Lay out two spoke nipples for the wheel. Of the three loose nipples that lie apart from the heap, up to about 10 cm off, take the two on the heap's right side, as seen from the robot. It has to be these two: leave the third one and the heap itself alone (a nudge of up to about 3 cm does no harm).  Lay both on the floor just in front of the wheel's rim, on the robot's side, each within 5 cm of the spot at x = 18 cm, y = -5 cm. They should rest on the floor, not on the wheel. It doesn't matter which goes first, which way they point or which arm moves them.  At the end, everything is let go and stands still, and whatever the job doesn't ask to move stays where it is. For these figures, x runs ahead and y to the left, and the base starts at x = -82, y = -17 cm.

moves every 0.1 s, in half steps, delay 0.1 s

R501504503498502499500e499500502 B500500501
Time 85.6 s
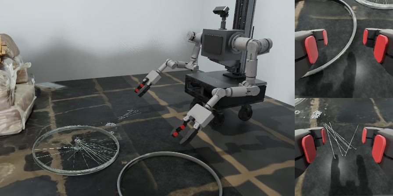C521 R476688792429568479468495595106e613629849 L554704592431566471462502593106e697631643 E500547

R501506507497504497500e493498508 L506506496
R505518519493508491500e488496514 L506508496
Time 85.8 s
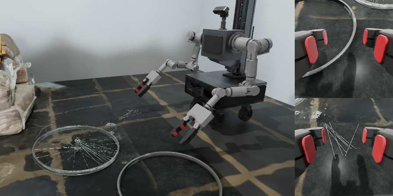C521 R476689793429568480469496595106e613629849 L554704592431566471462502593106e697631642 E500547

R508532533489516485500e482494523 L505506498
R514542546486522481500e479492530 L505504498
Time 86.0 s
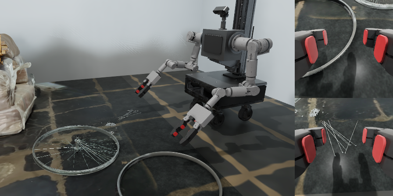C521 R478692796432571481473501596106e612629851 L554704592431566471462502593106e697631642 E500547

R516548561485526479500e479488537 L503504497
R521552571485530474500e475486541
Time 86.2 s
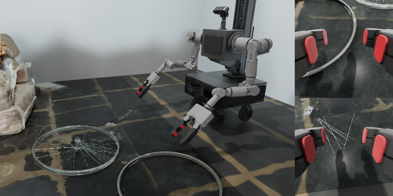C521 R480699803437576483485510598106e609627855 L554704592431566471462502593106e697631642 E500547

R527554582483536472500e470482546
R532552593482542471500e473478552
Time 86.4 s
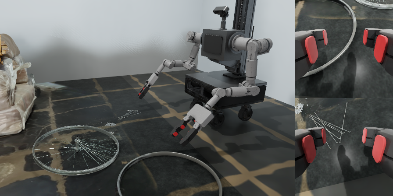C521 R483705812443581486500517599106e606626860 L554704592431566471462502593106e697631642 E500547

R537550601482548471500e474474554
R541544607483552472500e473470556
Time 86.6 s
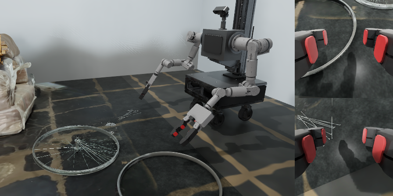C521 R487711823450586490520523595106e604623866 L554704592431566471462502593106e697631642 E500547

R547536612484556470500e473466556
R551528613484560470500e473464556
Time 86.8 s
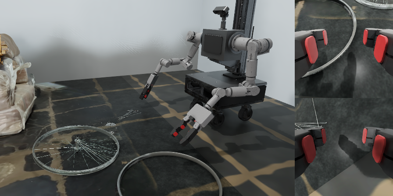C521 R491715832457590493537525590106e602621870 L554704592431567471462502593106e697631643 E500547

R554518612485562472500e476460555
R555508611486562475500e480458555
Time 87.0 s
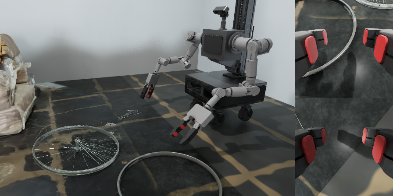C521 R498718847468595498564524573106e598616877 L554704592431567471462502593106e697631643 E500547

R555500604488562476500e482458551
R556492596490560477500e483456547
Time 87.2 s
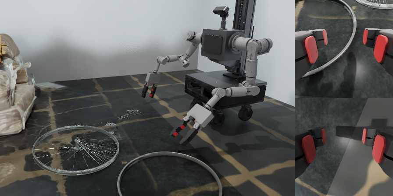C521 R505719859476597500581520554106e597611883 L554704592431567471462502593106e697631643 E500547

R553484586493558480500e486456544
R549480576493556484500e492458542
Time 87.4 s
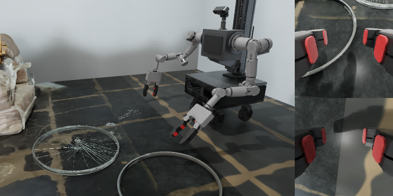C521 R510718868484599501593514534106e595607888 L554704592431567471462502593106e697631643 E500547

R547478564493552484500e494462536
R542476556494546487500e494466530
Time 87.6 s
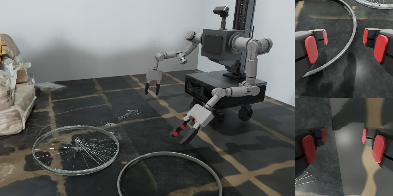C521 R514716874488599502597511519106e595604891 L554704592431567471462502593106e697631643 E500547

R533474541496538490500e497470524
R527478530497530492500e496474520
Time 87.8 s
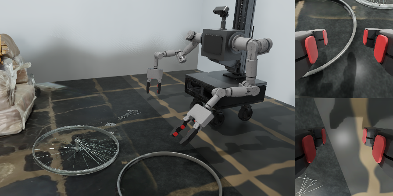C521 R519714880494600501600506503106e594601894 L554704592431567471462502593106e697631643 E500547

R520484521498522495500e497482514
R511490511500512496500e497490507
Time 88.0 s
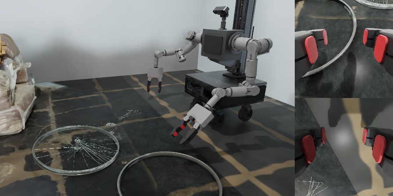C521 R521712883496600501600504492106e594598895 L554704592431567471462502593106e697631643 E500547

R504494502e497496501
R497496497
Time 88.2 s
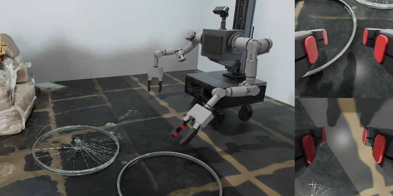C521 R523712884498600501599502488106e594597896 L554704592431567471462502593106e697631643 E500547

hold
hold
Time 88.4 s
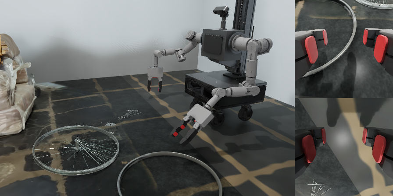C521 R522712884498600501599502488106e593597896 L554704592431567471462502593106e697631643 E500547

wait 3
B505500504
B510501508
B515502511
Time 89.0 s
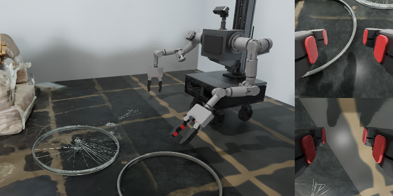C521 R522711884498600501599502488106e593597896 L554704591431567471462502593106e697631642 E500547

B518502512
B520503513
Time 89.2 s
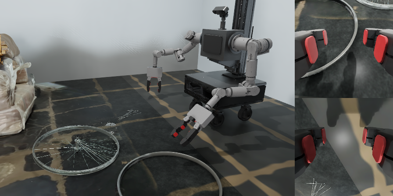C521 R519711882498600501599502489106e590597894 L554704590432567470461502592106e697631642 E500547

B520503514
B520503514
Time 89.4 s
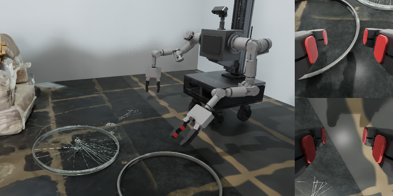C521 R516711879498600501600502490106e586597892 L554704587432567469460502592106e696631641 E500547

B520504514
B520504514
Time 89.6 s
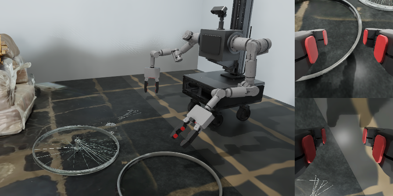C521 R512711876498600501600502492106e582597890 L553704584432567468459502591106e695631640 E500547

B520504514
B520504514
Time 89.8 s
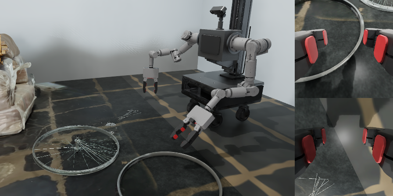C521 R507711872498600501600502493106e577597887 L553704581433567467458502591106e694631639 E500547

B520503514
B520503514
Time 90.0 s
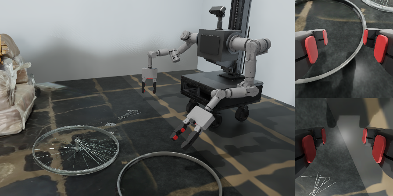C521 R504711869498600501600502494106e574597885 L553704579433567467457502590106e693631638 E500547

B520503514
B521504514
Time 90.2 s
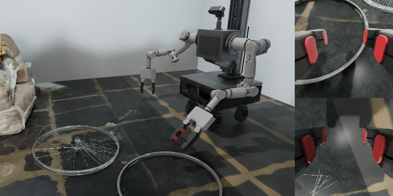C521 R501711866498600501600502495106e571597882 L553704576434567466456502590106e693631637 E500547

B521504514
B521504514
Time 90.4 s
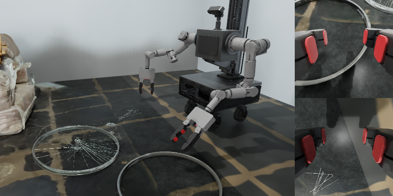C521 R496711861498600501600502497106e566597879 L553704573434567465454502589106e692631636 E500547

B521504514
B520504514
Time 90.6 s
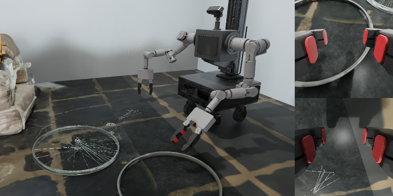C521 R492711858498600501600502498106e562597876 L553704570435567464453502588106e691631635 E500547

B520504514
B520503514
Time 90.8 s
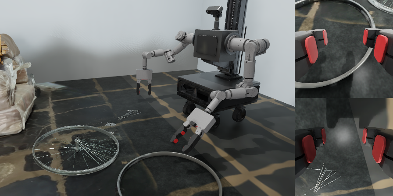C521 R490711855498600501600502499106e559597874 L553704568435567463452502588106e690631634 E500547

B520503514
B520503514
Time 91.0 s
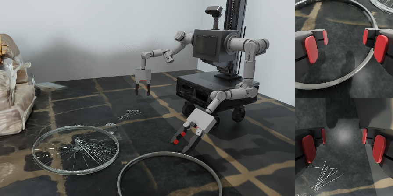C521 R486711852498600501600502500106e555597872 L553704565435567463451502587106e689631633 E500547

B520504514
B521504514
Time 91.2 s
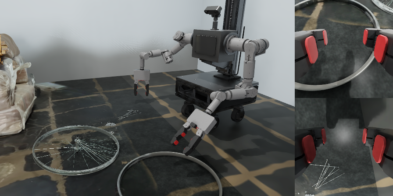C521 R482711847498600501600502502106e551597868 L553704562436567462450502587106e688631632 E500547

B521504514
B521504514
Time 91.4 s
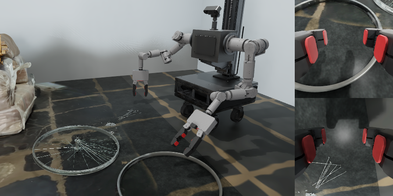C521 R480711844498600501600502503106e548597866 L553704560436567461449502586106e688631631 E500547

B521503514
B520503514
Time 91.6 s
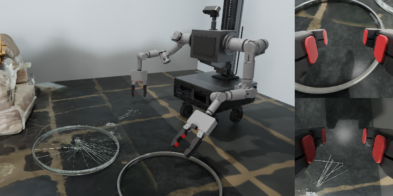C521 R476711841498600501600502504106e544597863 L553704557437567460448502585106e687631630 E500547

B520503514
B520504514
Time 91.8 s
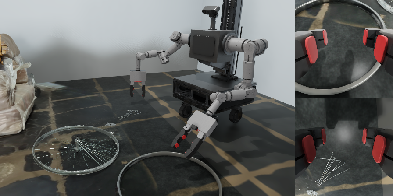C521 R473711837498600501600502505106e541597860 L554704554437567459447502585106e686631629 E500547

B520504514
B521504514
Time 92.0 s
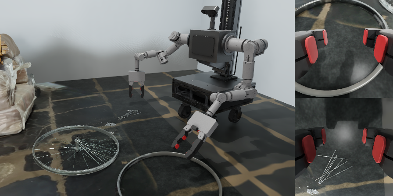C521 R469711833498600501600502506106e537597858 L554704551438567459446502584106e686631628 E500547

B521504514
B521503514
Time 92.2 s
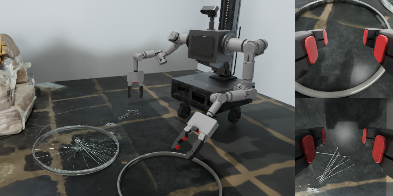C521 R465711828498600501600502508106e533597854 L554704548438567458445502583106e685631626 E500547

B521503514
B520503514
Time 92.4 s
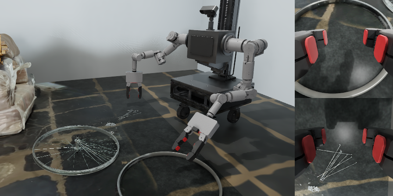C521 R462711824498600501600502509106e529597851 L555704545439567457444502583106e684631625 E500547

B520503514
B520504514
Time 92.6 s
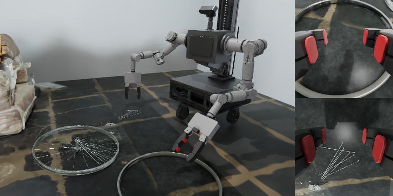C521 R460711822498600501599502510106e527597848 L555704543439567456443502582106e684631624 E500547

B520504514
B521504514
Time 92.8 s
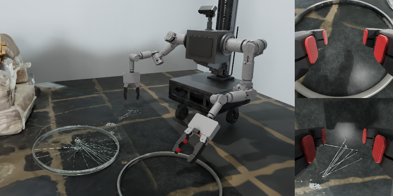C521 R457711818498600501599502511106e523597845 L555704540440567456442502581106e683631623 E500547

B521503514
B521503514
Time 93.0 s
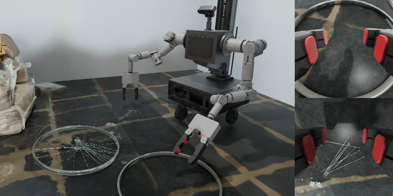C521 R453711813498600501599502513106e519597841 L556704537441567455441502580106e682631621 E500547

B521503514
B520503514
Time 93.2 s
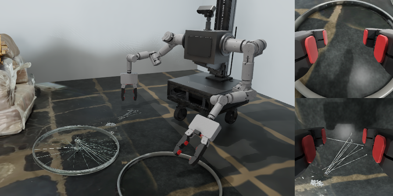C521 R451711810498600500599502514106e516597839 L556704535441567454440502580106e682631621 E500547

B520504514
B520504514
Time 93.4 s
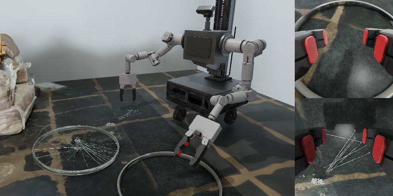C521 R447711805498600500599502515106e512597835 L557704532442567453439502579106e681631619 E500547

B521504514
B521503514
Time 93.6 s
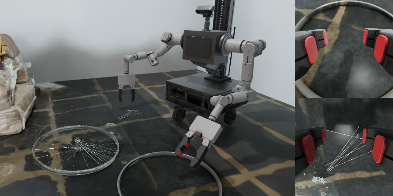C521 R445711802498600500599502516106e510597833 L557704530442567453438502578106e681631618 E500547

B521503515
B521503515
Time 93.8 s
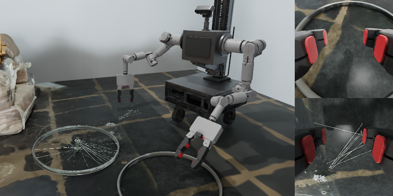C521 R442711797498600500598502517106e507597829 L557704527443567452437502578106e680631617 E500547

B520503514
B520503514
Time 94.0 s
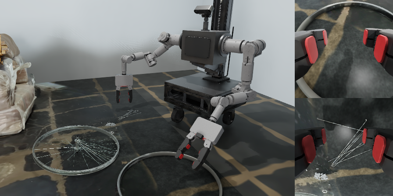C521 R439711793498600500598502519106e503597826 L558704524443567451436502577106e679631616 E500547

B520503514
B521504514
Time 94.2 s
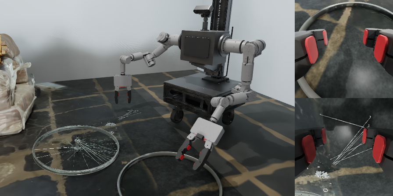C521 R437711789498600500598502520106e500597822 L559704521444567451435502576106e679631615 E500547

B521504514
B521504514
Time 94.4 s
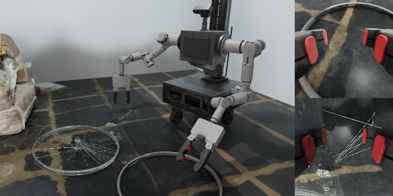C521 R433711784498600500598502522106e496597818 L560704518445567450434502575106e678631613 E500547

B521503514
B521503514
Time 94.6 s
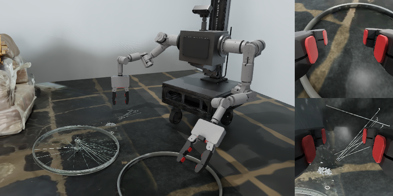C521 R431711779498600500597502523106e493597815 L560704515445567449433502574106e678631612 E500547

B521503514
B521503514
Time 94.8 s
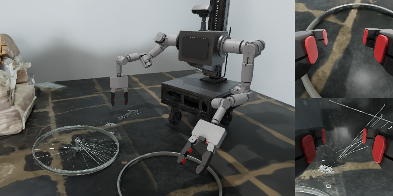C521 R428711775498600500597502524106e490597811 L561704513446567448432502573106e677631611 E500547

B520503514
B520503514
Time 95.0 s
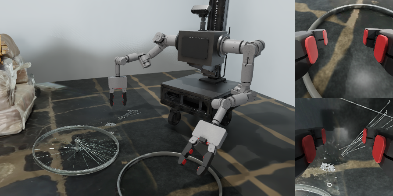C521 R426711771498600500597502525106e487597808 L561704510447567448431502573106e677631610 E500547

B520503514
B521503514
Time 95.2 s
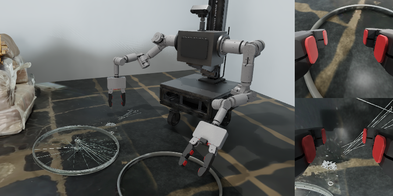C521 R424711768498600500597502526106e485597805 L562704508447567447430502572106e676631609 E500547

B521504515
B521504515
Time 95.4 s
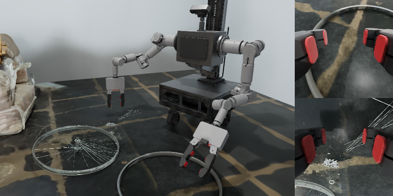C521 R421711763498600500596502527106e482597801 L563704506448567447430502571106e676631608 E500547

B521504514
B521503514
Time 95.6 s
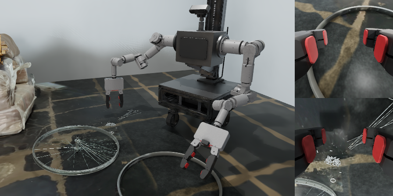C521 R418711758498600500596502529106e479597797 L564704502449567446428502570106e675631606 E500547

B521503514
B521503514
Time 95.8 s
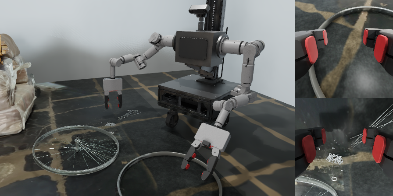C521 R417711754498600500595502530106e477597794 L565704500449567445428502569106e675631605 E500547

B520503514
B520503514
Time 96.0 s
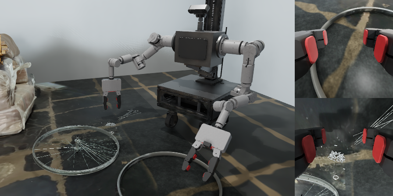C521 R414711749498600500595502531106e473597789 L566704497450567444427502568106e674631603 E500547

B520503514
B521503514
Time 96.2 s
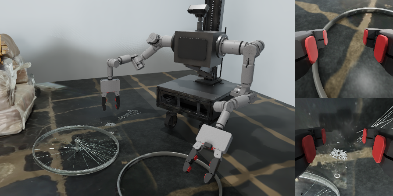C521 R412711744498600500595502532106e471597786 L567704494451567444426502567106e674631602 E500547

B521503514
B521503514
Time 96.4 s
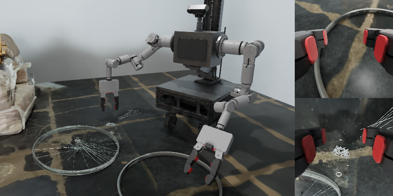C521 R410711740498600500594502533106e468597782 L568704492451567443425502566106e674631601 E500547

B521503514
B521503514
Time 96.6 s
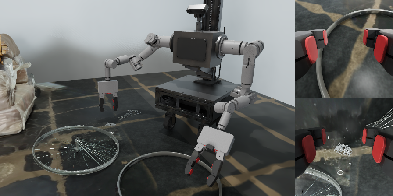C521 R407711735498600500594502535106e465597778 L569704489452567443424502565106e673631600 E500547

B521503514
B521503514
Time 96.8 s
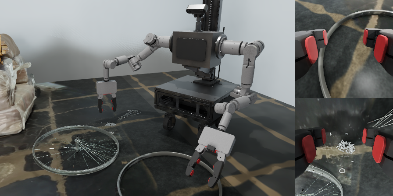C521 R406711732498600500593502535106e463597775 L570704487453567442424502565106e673631599 E500547

B521503514
B521503514
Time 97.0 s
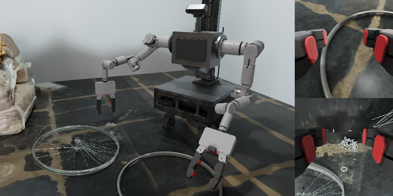C521 R403711726498600500593502537106e460597770 L571704484454567441423502563106e673631597 E500547

B520503514
B520503514
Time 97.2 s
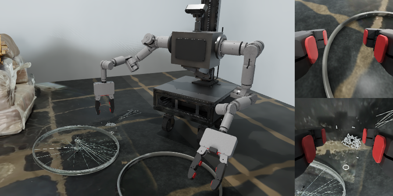C521 R402711723498600500593502538106e458597767 L572704482454567441422502563106e672631596 E500547

B520503514
B521503514
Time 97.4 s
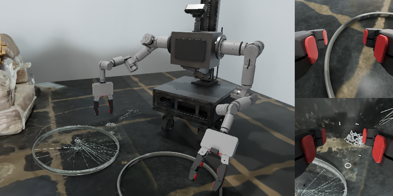C521 R400711717498600500592502539106e455597762 L573704479455567440421502561106e672631595 E500547

B521503514
B521503514
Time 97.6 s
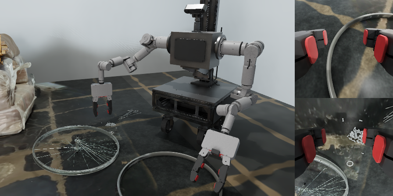C521 R398711713498600500592502540106e454597759 L574704477456567440421502561106e672631594 E500547

B516502511
B511502507
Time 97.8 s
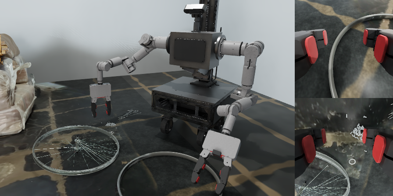C521 R396711708498600500591502541106e451597755 L575704474457567439420502560106e671631592 E500547

B506501504
hold
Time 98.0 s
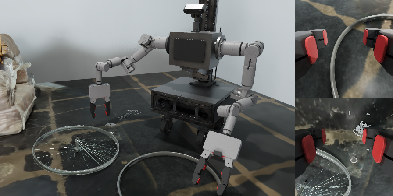C521 R396711706498600500591502542106e450597753 L576704473457567439419502559106e671631592 E500547

hold
hold
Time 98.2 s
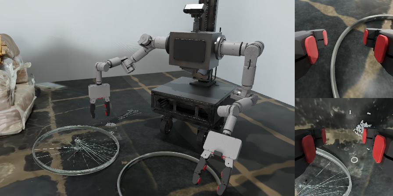C521 R396711706498600500591502542106e450597753 L576704473457567439419502559106e671631592 E500547

hold
R493508498497496502500e504500505
R474530492491488504500e506506505
R451556491489480508500e507510500
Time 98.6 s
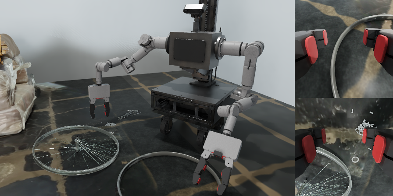C521 R393714704496600496589505546106e450598753 L576704473457567439419502559106e671631592 E500547

R432568498488474514500e509512498
R428568510490474517500e512514499
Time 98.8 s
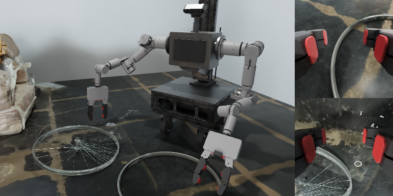C521 R387719704493599493585510552106e451598753 L576704473457567439419502559106e671631592 E500547

R435556520495478516500e511512502
R457534516497486512500e507508500
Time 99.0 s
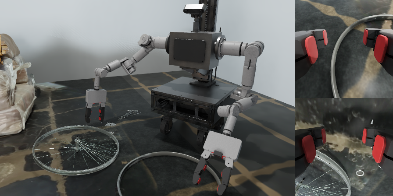C521 R380726706488599489579517559106e452600753 L576704473457567439419502559106e671631592 E500547

R482512506499496506500e505504504
R498504501
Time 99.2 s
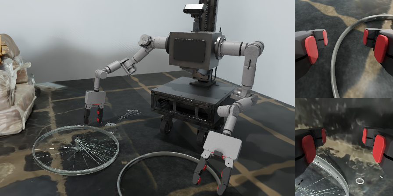C521 R377729707485598488576520562106e453600753 L576704473457567439419502559106e671631592 E500547

hold
hold
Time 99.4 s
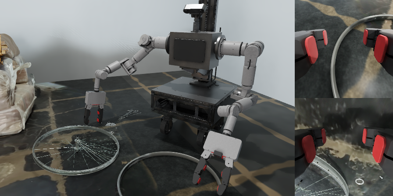C521 R377729707485598488576520562106e453600753 L576704473457567439419502559106e671631592 E500547

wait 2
R498502501
R500504500
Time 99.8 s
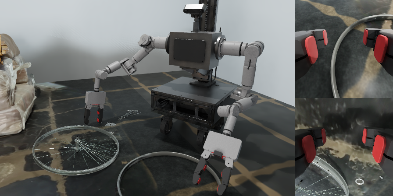C521 R377729707484598488576520562106e453601753 L576704473457567439419502559106e671631592 E500547

R500504500
R500504500
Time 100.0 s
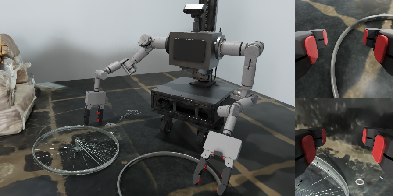C521 R377729707485598488576520562106e453601753 L576704473457567439419502559106e671631592 E500547

R500504500
R500504500
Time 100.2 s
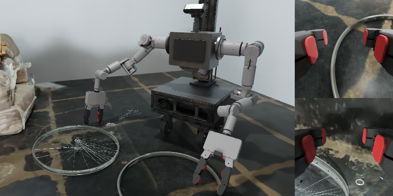C521 R377730707485598488576520562106e453601753 L576704473457567439419502559106e671631592 E500547

R500504500
R500504500
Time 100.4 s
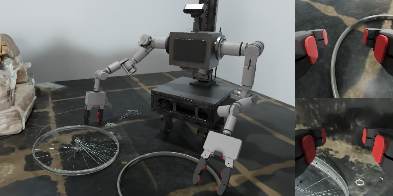C521 R377730707485598488576520562106e453601753 L576704473457567439419502559106e671631592 E500547

R499504498
R499504498
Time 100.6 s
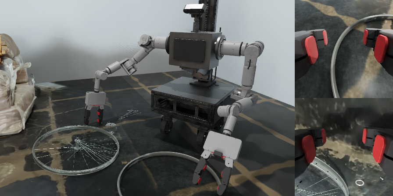C521 R377731707485598488576520562106e453601752 L576704473457567439419502559106e671631592 E500547

R500506500
R500504500
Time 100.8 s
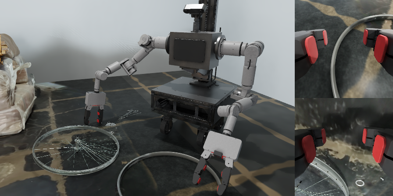C521 R377731707485598488576520562106e453601752 L576704473457567439419502559106e671631592 E500547

R500504500
R500504500
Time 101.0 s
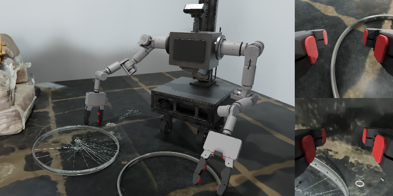C521 R377731707485598488576520562106e453601752 L576704473457567439419502559106e671631592 E500547

R500504500
R499504498
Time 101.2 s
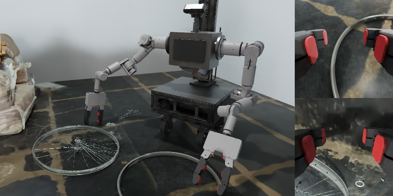C521 R377732707485598488576520562106e453602752 L576704473457567439419502559106e671631592 E500547

R500504500
R500504500
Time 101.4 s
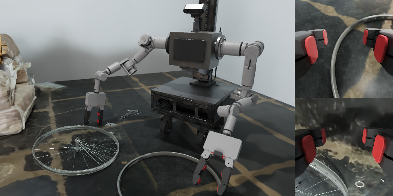C521 R377732707485598488576520562106e453602751 L576704473457567439419502559106e671631592 E500547

R500504500
R499504498
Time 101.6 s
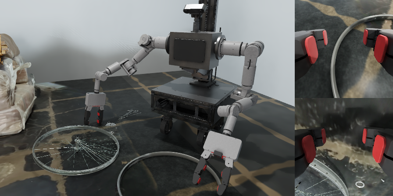C521 R377733707485598488576520562106e453602751 L576704473457567439419502559106e671631592 E500547

R500504500
R500500500
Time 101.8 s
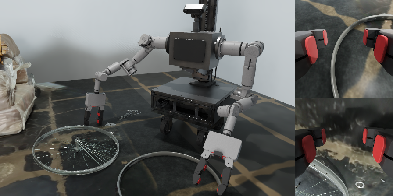C521 R377733707484598488576520562106e453602751 L576704473457567439419502559106e671631592 E500547

R500500500
hold
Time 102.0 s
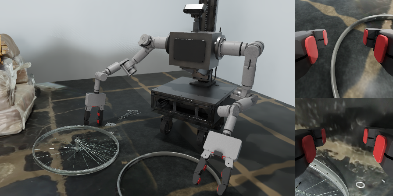C521 R376733707484598488576520562106e453602751 L576704473457567439419502559106e671631592 E500547

R500498500
R500496500
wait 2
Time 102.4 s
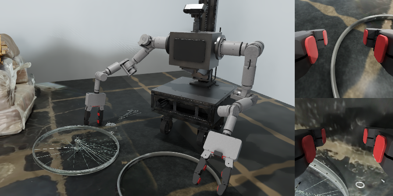C521 R377733707484598488576520562106e453602751 L576704473457567439419502559106e671631592 E500547

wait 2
R501498502e500500503
R499496506e499498506
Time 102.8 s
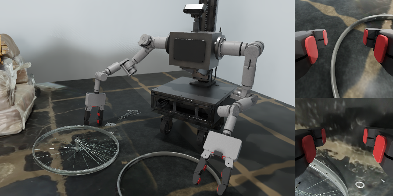C521 R377733707484598488576520562106e453602751 L576704473457567439419502559106e671631592 E500547

R496496508e499496506
R498496504e501498504
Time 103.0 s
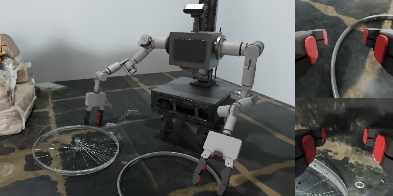C521 R376732708484598488576520562106e453602752 L576704473457567439419502559106e671631592 E500547

hold
hold
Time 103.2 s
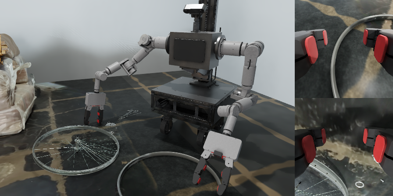C521 R376732708484598488576520562106e453601752 L576704473457567439419502559106e671631592 E500547

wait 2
R510500507500496500500
R519500513500494500500
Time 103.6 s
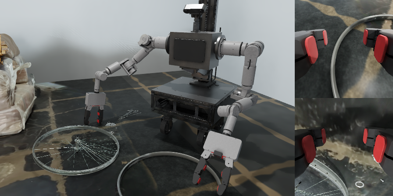C521 R377732708484598488576520562106e453601752 L576704473457567439419502559106e671631592 E500547

R524500519500494500500
R515500511
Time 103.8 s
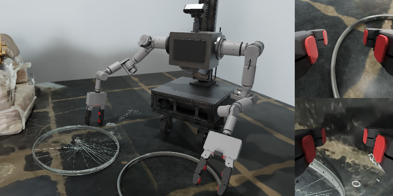C521 R380732710485598487574520565106e455601755 L576704473457567439419502559106e671631592 E500547

R514502512
R517502517
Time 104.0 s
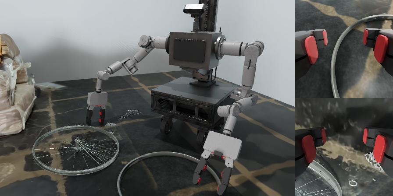C521 R381732711485598487573520565106e455601757 L576704473457567439419502559106e671631592 E500547

R521500522
R519500523500504500500
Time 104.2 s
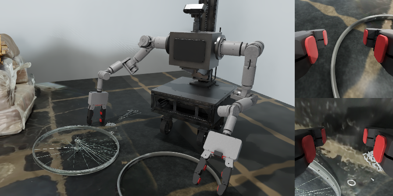C521 R382732712485598487573520565106e457600759 L576704473457567439419502559106e671631592 E500547

R518500524500508500500
R518500524500512500500
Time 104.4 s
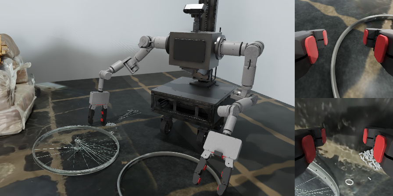C521 R385732715485598487575520563106e459599763 L576704473457567439419502559106e671631592 E500547

R512500516500508500500
R510502517500512500500
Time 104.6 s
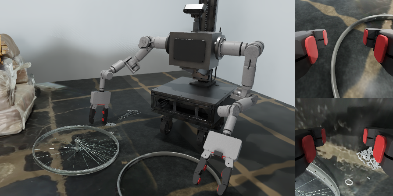C521 R386732717484598488577520560106e460599765 L576704473457567439419502559106e671631592 E500547

R511500522500520500500
R513500528502522499500
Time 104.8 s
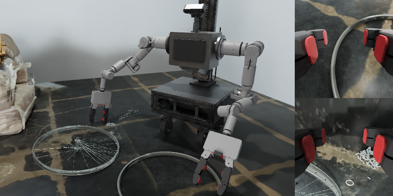C521 R387732719483598488580520556106e461598766 L576704473457567439419502559106e671631592 E500547

R509500519500514500500
R509502519500518500500
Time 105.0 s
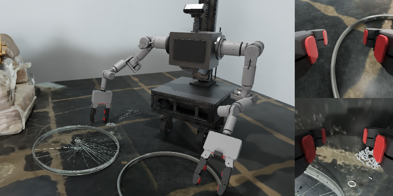C521 R388732721483598490584520550106e462598768 L576704473457567439419502559106e671631592 E500547

R511500525500526500500
R511500522500524500500
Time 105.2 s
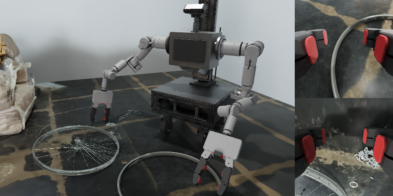C521 R389732724482598491589520541106e464598769 L576704473457567439419502559106e671631592 E500547

R512502523500524500500
R515500524500528500500
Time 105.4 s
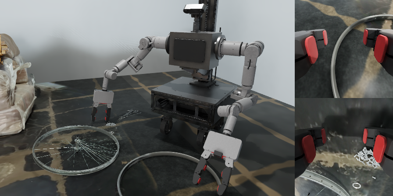C521 R390732726481598493592521533106e465598771 L576704473457567439419502559106e671631592 E500547

R514500519502524499500
R516502518502524499500
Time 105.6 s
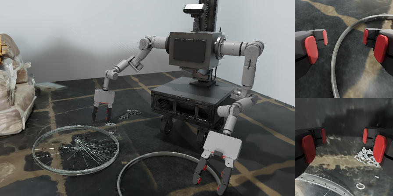C521 R391732728481598495595520524106e467599771 L576704473457567439419502559106e671631592 E500547

R517500520500528500500
R517500520500524500500
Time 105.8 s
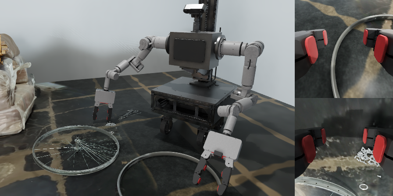C521 R392732729480598497597520517106e468599772 L576704473457567439419502559106e671631592 E500547

R517500517501520502500
R522500516501522502500
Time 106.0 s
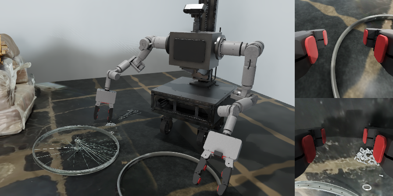C521 R394731731480598499598521507106e470600773 L576704473457567439419502559106e671631592 E500547

R525502517500524500500
R518502511500516500500
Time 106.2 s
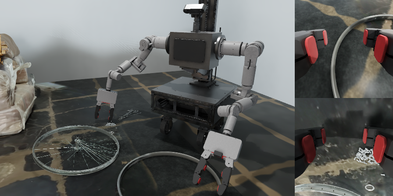C521 R396731733479598500598521500106e472601773 L576704473457567439419502559106e671631592 E500547

R518502507500512500500
R521500505500512500500
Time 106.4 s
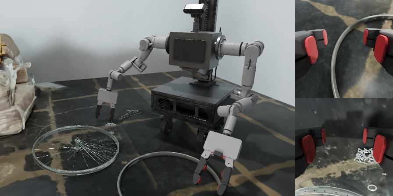C521 R398731734479598501598521494106e474602774 L576704473457567439419502559106e671631592 E500547

R521500505500512500500
R519500506502510499500
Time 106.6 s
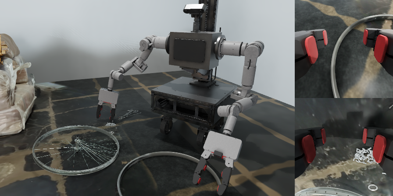C521 R400731734479598502597521490106e475602774 L576704473457567439419502559106e671631592 E500547

R518502504502508499500
R515500504500508500500
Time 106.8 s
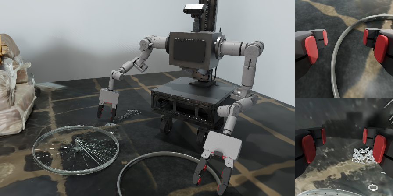C521 R402731735480598504597521487106e476603774 L576704473457567439419502559106e671631592 E500547

R514500502499508498500
R511502505500506500500
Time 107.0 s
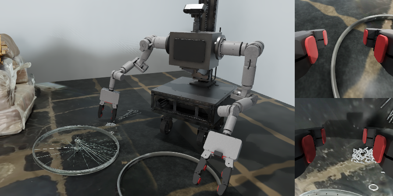C521 R404732735480598504597520484106e477603774 L576704473457567439419502559106e671631592 E500547

R510500503500504500500
R511500502500504500500
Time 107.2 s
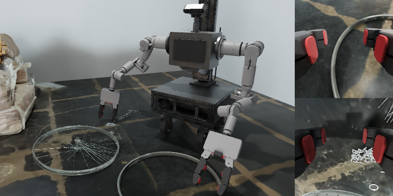C521 R404731735480598504596521482106e478603774 L576704473457567439419502559106e671631592 E500547

R510500500500504500500
R508500501500504500500
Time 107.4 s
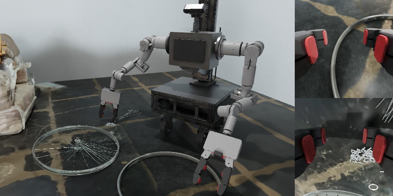C521 R405732735480598504596520481106e478604774 L576704473457567439419502559106e671631592 E500547

R508500501
R507500500500504500500
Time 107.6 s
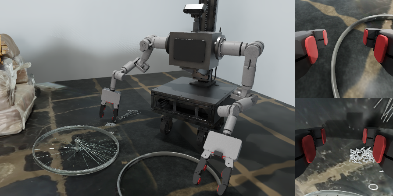C521 R406732735480598505596520480106e479604774 L576704473457567439419502559106e671631592 E500547

R500500500
R496500501500498500500
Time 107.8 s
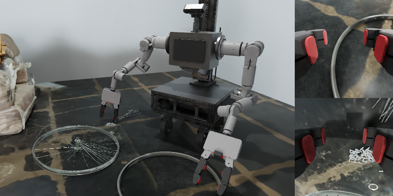C521 R407732735480598505596520479106e479604774 L576704473457567439419502559106e671631592 E500547

R494498499
R494498499500496500500
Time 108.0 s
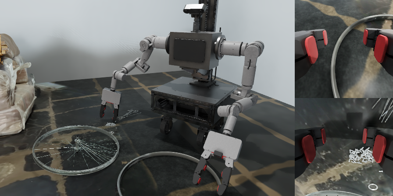C521 R407732735480598505596520479106e479604774 L576704473457567439419502559106e671631592 E500547

R493498498
R493500500500496500500
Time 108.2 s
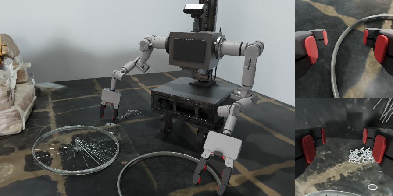C521 R406731735480598505596520481106e479604775 L576704473457567439419502559106e671631592 E500547

R493500500
R493498500
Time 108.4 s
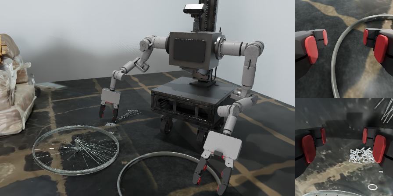C521 R405732735480598504596520482106e478603774 L576704473457567439419502559106e671631592 E500547

R496498498
hold
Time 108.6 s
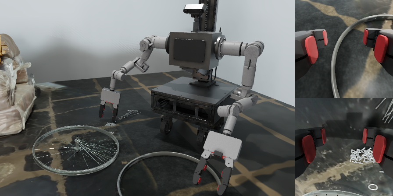C521 R405731735480598504596520482106e478603774 L576704473457567439419502559106e671631592 E500547

hold
hold
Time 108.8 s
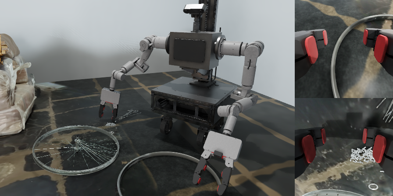C521 R405731735480598504596520482106e478603774 L576704473457567439419502559106e671631592 E500547

hold
R500502500
R500504500
R500504500
R500504500
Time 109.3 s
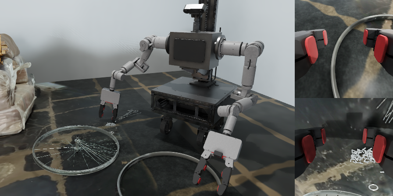C521 R405732736480598504596520482106e478603774 L576704473457567439419502559106e671631592 E500547

R500504500
R500504500
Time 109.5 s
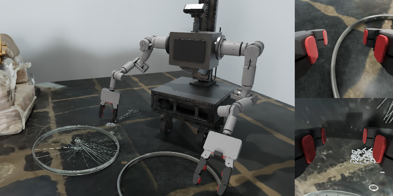C521 R405732736480598504596520482106e478603774 L576704473457567439419502559106e671631592 E500547

R500504500
R499504498
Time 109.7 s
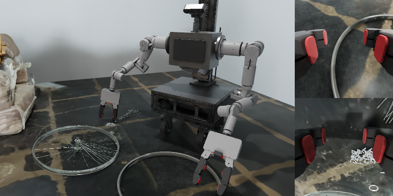C521 R405732736480598504596520482106e478604774 L576704473457567439419502559106e671631592 E500547

R500504500
R500504500
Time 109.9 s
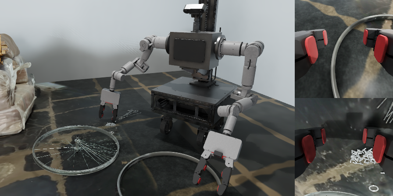C521 R404733735480598504596520482106e478604774 L576704473457567439419502559106e671631592 E500547

R500500500
R500500500
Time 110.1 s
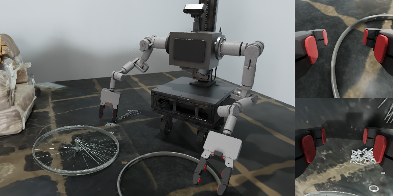C521 R404733735480598504596520482106e478604774 L576704473457567439419502559106e671631592 E500547

R500500500
R500498500
R503496500
hold
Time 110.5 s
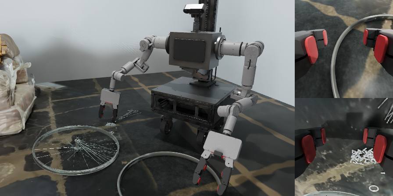C521 R404732735480598504596520482106e478604774 L576704473457567439419502559106e671631592 E500547

hold
hold
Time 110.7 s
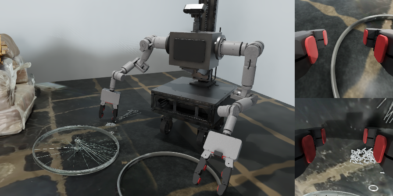C521 R405732735480598504596520482106e478604774 L576704473457567439419502559106e671631592 E500547

hold
R500498500e498500501
R499498498e498498501
R499498498e498498501
Re498498501
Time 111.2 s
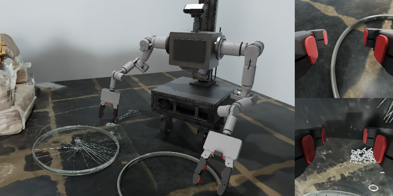C521 R405732735480598504596520482106e478604774 L576704473457567439419502559106e671631592 E500547

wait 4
R511498502500504500500
R524500502500510500500
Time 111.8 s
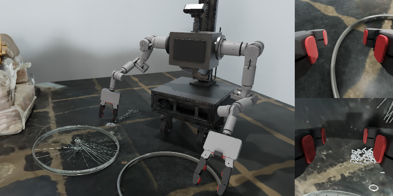C521 R405732735480598504596520482106e478604774 L576704473457567439419502559106e671631592 E500547

R530502503500514500500
R530500503500516500500
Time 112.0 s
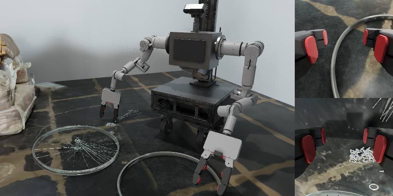C521 R407732735480598505595521477106e480604775 L576704473457567439419502559106e671631592 E500547

R525500504500512500500
R525502504500516500500
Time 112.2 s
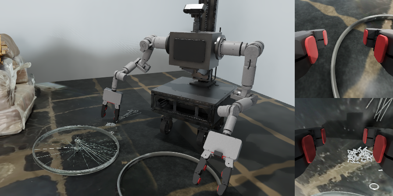C521 R410732736480598506594520472106e482605774 L576704473457567439419502559106e671631592 E500547

R528500504500520500500
R530500503500522500500
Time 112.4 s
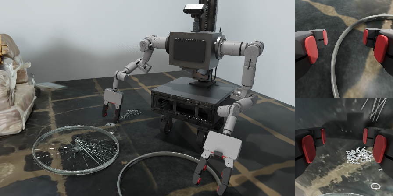C521 R413732736481598508591521464106e484606774 L576704473457567439419502559106e671631592 E500547

R524502502500516500500
R524502499500518500500
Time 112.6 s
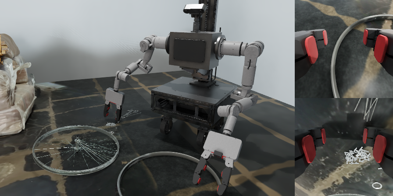C521 R416732736481598509589521459106e486608773 L576704473457567439419502559106e671631592 E500547

R528500502500524500500
R530500503500526497500
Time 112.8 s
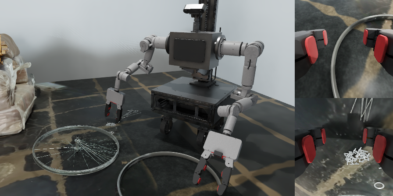C521 R418732737482598510586521453106e487609773 L576704473457567439419502559106e671631592 E500547

R518500501500514497500
R516500498500514500500
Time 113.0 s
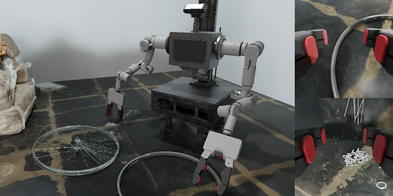C521 R421732737483598512582520446106e489610771 L576704473457567439419502559106e671631592 E500547

R523500498500522500500
R530502498500526500500
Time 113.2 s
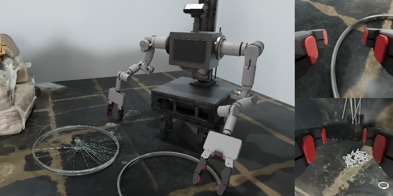C521 R422732737484598513578520441106e490612770 L576704473457567439419502559106e671631592 E500547

R528502494500526500500
R530500493500526500500
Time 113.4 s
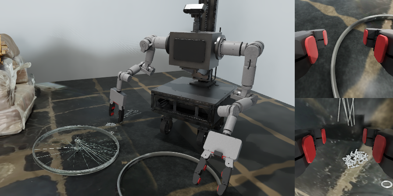C521 R426732737486598514571520432106e492614768 L576704473457567439419502559106e671631592 E500547

R529500492500524500500
R529502492500524500500
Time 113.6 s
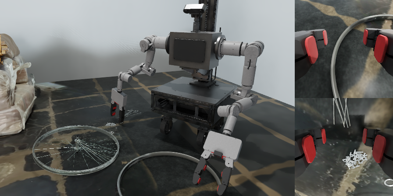C521 R429732736487598516564520426106e493616766 L576704473457567439419502559106e671631592 E500547

R526500488500524500500
R527500486500522500500
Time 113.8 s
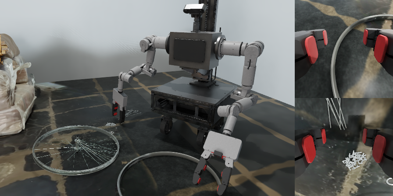C521 R432732735488598517557521420106e495618764 L576704473457567439419502559106e671631592 E500547

R519500489500516500500
R517500490500514500500
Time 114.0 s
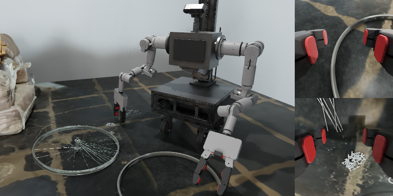C521 R433732734489598517553520418106e495619762 L576704473457567439419502559106e671631592 E500547

R521500485500516500500
R523500481500520500500
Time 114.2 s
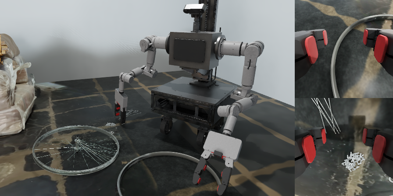C521 R435732733490598518548521415106e496620760 L576704473457567439419502559106e671631592 E500547

R523502481500520500500
R513502488500510500500
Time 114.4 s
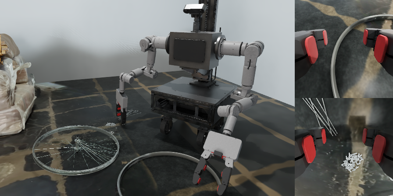C521 R438732730492598519540521411106e497622757 L576704473457567439419502559106e671631592 E500547

R512500486500508500500
R516500481500512500500
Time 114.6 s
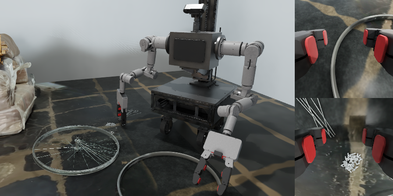C521 R439732730492598519538521410106e498623755 L576704473457567439419502559106e671631592 E500547

R518500474499514498500
R517500475500514500500
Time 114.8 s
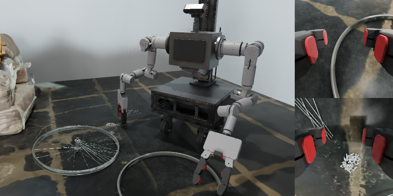C521 R441732728493598520534521408106e498624753 L576704473457567439419502559106e671631592 E500547

R517500475500514500500
R515500479500512500500
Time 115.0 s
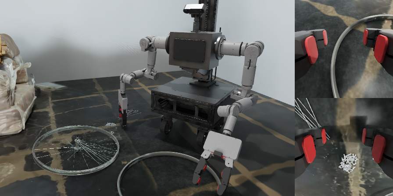C521 R443732725494598520528521406106e499625750 L576704473457567439419502559106e671631592 E500547

R512500479500508500500
R511500475500508500500
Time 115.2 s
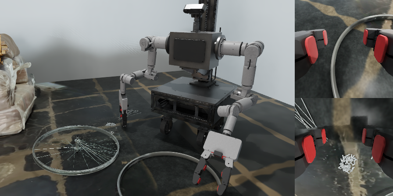C521 R444732723495598520525521406106e499626748 L576704473457567439419502559106e671631592 E500547

R512500472500508500500
R512500472500508500500
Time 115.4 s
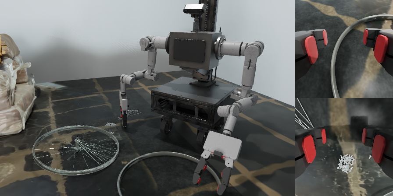C521 R445732721495598520522521405106e499627746 L576704473457567439419502559106e671631592 E500547

R513500473500508500500
R510500473500508500500
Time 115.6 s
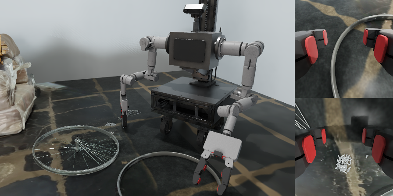C521 R446732717496598521519521404106e499628742 L576704473457567439419502559106e671631592 E500547

R510502473500508500500
R507502482
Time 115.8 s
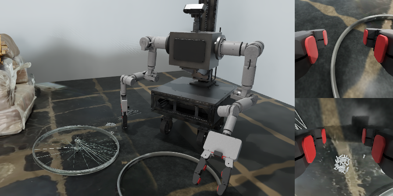C521 R447732715497598521517521404106e499628740 L576704473457567439419502559106e671631592 E500547

R506500481499502498500
R507500475500504500500
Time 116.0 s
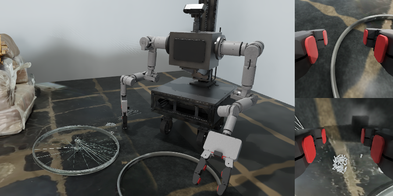C521 R448732713497598521515521403106e499629738 L576704473457567439419502559106e671631592 E500547

R509500471
R506500471500504500500
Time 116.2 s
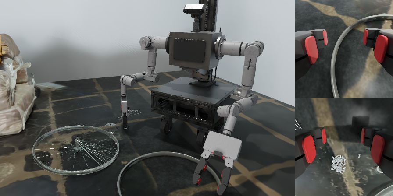C521 R448732711497598521514521403106e499629736 L576704473457567439419502559106e671631592 E500547

R506500471
R506500471500504500500
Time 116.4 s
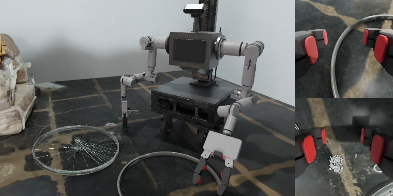C521 R449732708498598521512521403106e499630734 L576704473457567439419502559106e671631592 E500547

R507500472
R504500482
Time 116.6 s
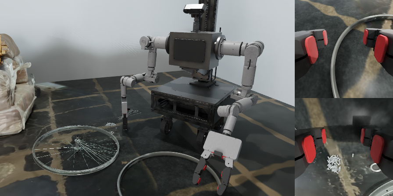C521 R450732704498598521511521403106e498630731 L576704473457567439419502559106e671631592 E500547

R503500483
R502500476500502500500
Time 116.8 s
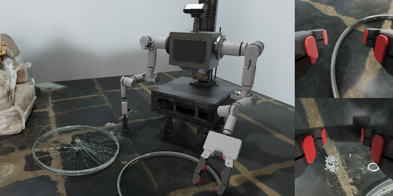C521 R450732703498598521511521403106e498630729 L576704473457567439419502559106e671631592 E500547

R505500469
R505500469
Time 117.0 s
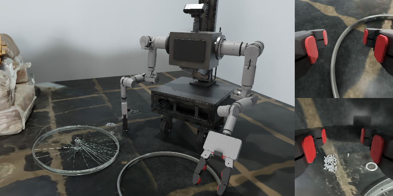C521 R450732699498598521510521403106e498630727 L576704473457567439419502559106e671631592 E500547

R504500472
R504500472499502498500
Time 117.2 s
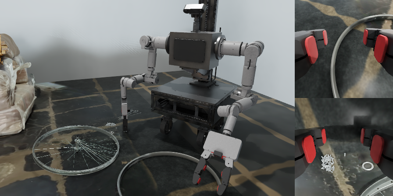C521 R451732697498598521510521403106e497630725 L576704473457567439419502559106e671631592 E500547

R505500469
R505500469
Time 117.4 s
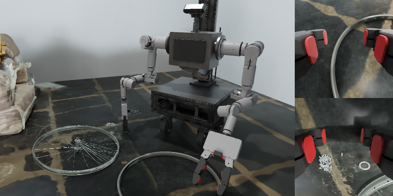C521 R451732694499598521509521403106e497630722 L576704473457567439419502559106e671631592 E500547

R504500472
R503500470
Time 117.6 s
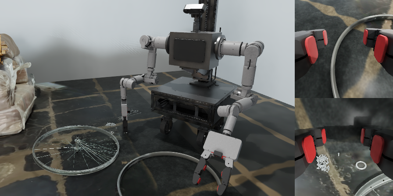C521 R452732691499598521509521403106e496630720 L576704473457567439419502559106e671631592 E500547

R503500470
R503500470
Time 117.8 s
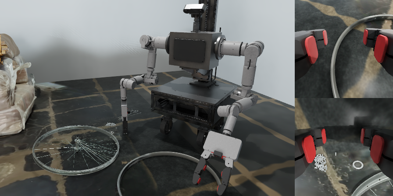C521 R452732688499598521509521403106e496630718 L576704473457567439419502559106e671631592 E500547

R503500470
R503500470
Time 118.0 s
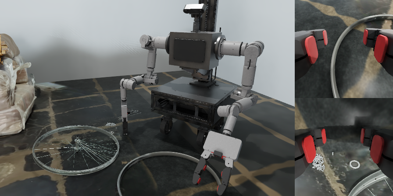C521 R452732685499598521509521403106e496630715 L576704473457567439419502559106e671631592 E500547

R503500470
R503500470498502501500
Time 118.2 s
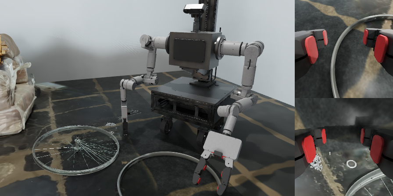C521 R453732682499598521509521403106e495630712 L576704473457567439419502559106e671631592 E500547

R503500470
R503500470
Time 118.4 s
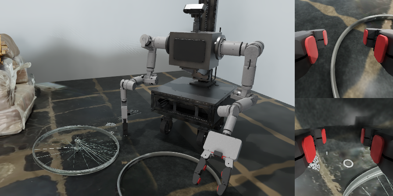C521 R453732679499598520508520402106e495629710 L576704473457567439419502559106e671631592 E500547

R503500470
R503500470e483494483
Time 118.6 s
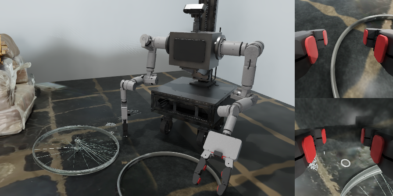C521 R453732676499598520508520402106e494629708 L576704473457567439419502559106e671631592 E500547

R503500470e480492483
R503500483
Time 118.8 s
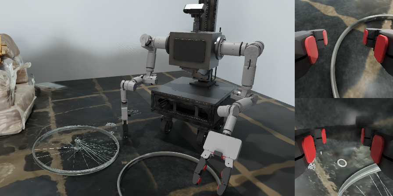C521 R454732673499598520508520402106e494628707 L576704473457567439419502559106e671631592 E500547

R501500484
R502500479
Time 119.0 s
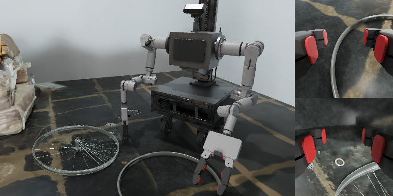C521 R454732671499598520508520402106e493628706 L576704473457567439419502559106e671631592 E500547

R502500476
R503500478
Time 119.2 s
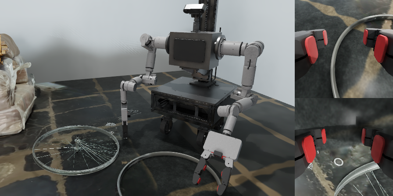C521 R454732669499598520508520402106e492628704 L576704473457567439419502559106e671631592 E500547

R503500480
R503500483e483494490
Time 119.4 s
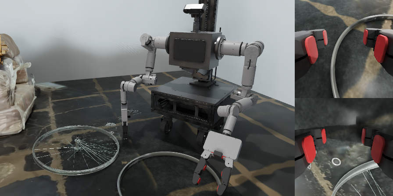C521 R454732667498598520508520402106e492627702 L576704473457567439419502559106e671631592 E500547

R503500483e481494491
R501502487
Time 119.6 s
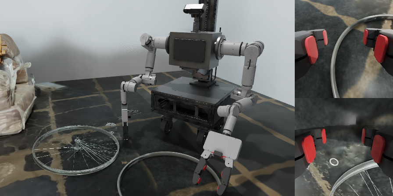C521 R455732665499598520508520402106e490627701 L576704473457567439419502559106e671631592 E500547

R501502487
R501500487
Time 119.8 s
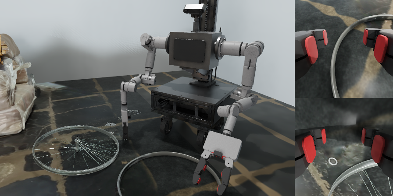C521 R454732664498598520508520402106e490626700 L576704473457567439419502559106e671631592 E500547

R502500489
R501500492
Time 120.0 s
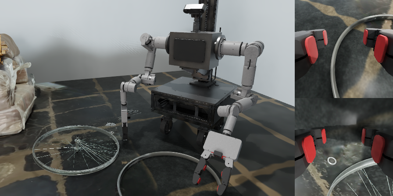C521 R454732663498598520508520402106e489626700 L576704473457567439419502559106e671631592 E500547

R501500492
R501500494e486496498
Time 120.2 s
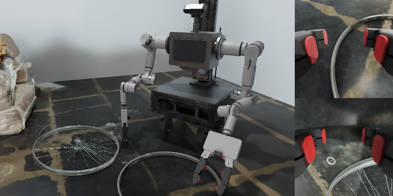C521 R454732662498598520508520402106e489626699 L576704473457567439419502559106e671631592 E500547

R501500494e484496499
R501500494
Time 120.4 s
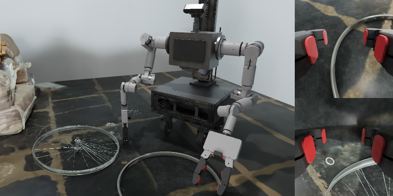C521 R455732661499598520508520402106e488625699 L576704473457567439419502559106e671631592 E500547

R501500494
R501500492
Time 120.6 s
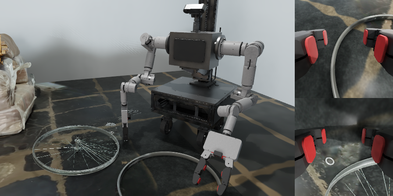C521 R455732661499598520508520402106e488625698 L576704473457567439419502559106e671631592 E500547

R501500492
R501500492
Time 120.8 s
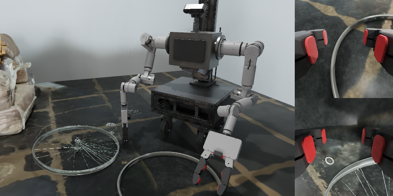C521 R455732660498598520508520402106e487625698 L576704473457567439419502559106e671631592 E500547

R501500494
R500500493
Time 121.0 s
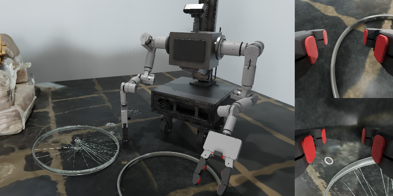C521 R455732659499598520508520402106e487625697 L576704473457567439419502559106e671631592 E500547

R501500492e486494495
R501500494e485494496
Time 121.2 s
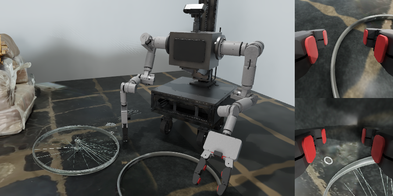C521 R455732658499598520508520402106e487624697 L576704473457567439419502559106e671631592 E500547

hold
hold
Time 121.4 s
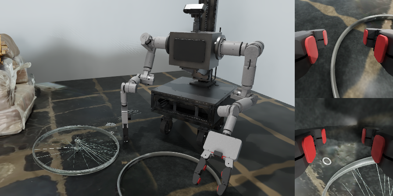C521 R456732658499598520509520402106e486624697 L576704473457567439419502559106e671631592 E500547

hold
hold
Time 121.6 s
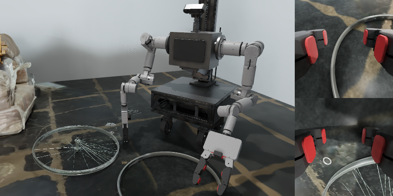C521 R455732658499598520508520402106e486624697 L576704473457567439419502559106e671631592 E500547

hold
R500486503
R500472507
R501446487489500498500
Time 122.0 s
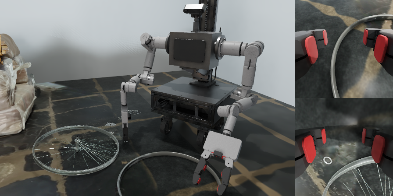C521 R455730658499598520508520402106e486624697 L576704473457567439419502559106e671631592 E500547

R504424468478500497500
R504414462473500497500
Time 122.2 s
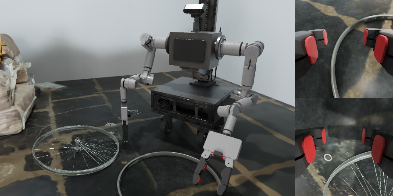C521 R455723655499599514508514401106e486625699 L576704473457567439419502559106e671631592 E500547

R504414462473500497500
R502452479484500499500
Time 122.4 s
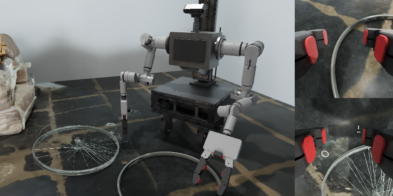C521 R456712649500600501508501400106e486626703 L576704473457567439419502559106e671631592 E500547

R502488496
hold
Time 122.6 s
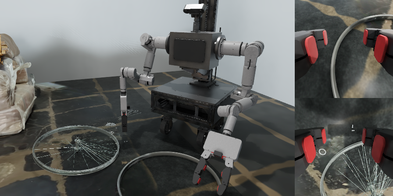C521 R455710649500600499508499400106e486626704 L576704473457567439419502559106e671631592 E500547

hold
hold
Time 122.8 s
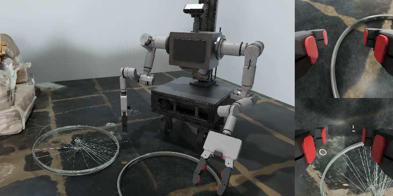C521 R456710649500600499508499400106e486626704 L576704473457567439419502559106e671631592 E500547

hold
hold
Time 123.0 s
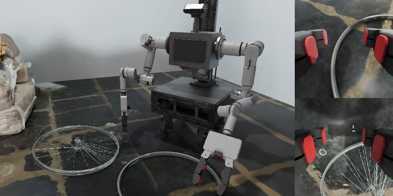C521 R456710649500600499508499400106e486626704 L576704473457567439419502559106e671631592 E500547

hold
hold
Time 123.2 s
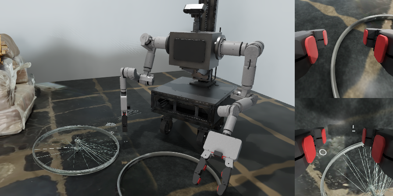C521 R456710649500600499508499400106e486626704 L576704473457567439419502559106e671631592 E500547

hold
hold
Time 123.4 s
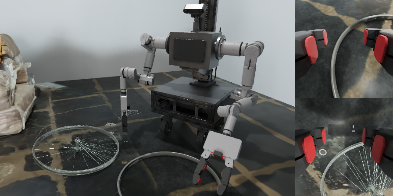C521 R456710649500600499508499400106e486626704 L576704473457567439419502559106e671631592 E500547

hold
hold
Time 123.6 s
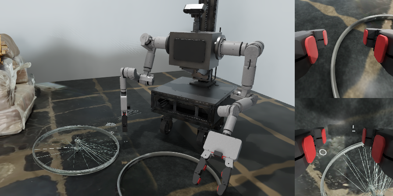C521 R456710649500600499508499400106e486626704 L576704473457567439419502559106e671631592 E500547

hold
hold
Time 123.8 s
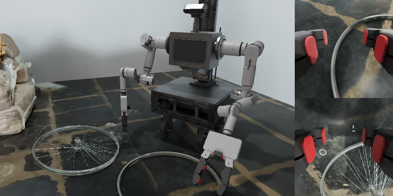C521 R456710649500600499508499400106e486626704 L576704473457567439419502559106e671631592 E500547

done
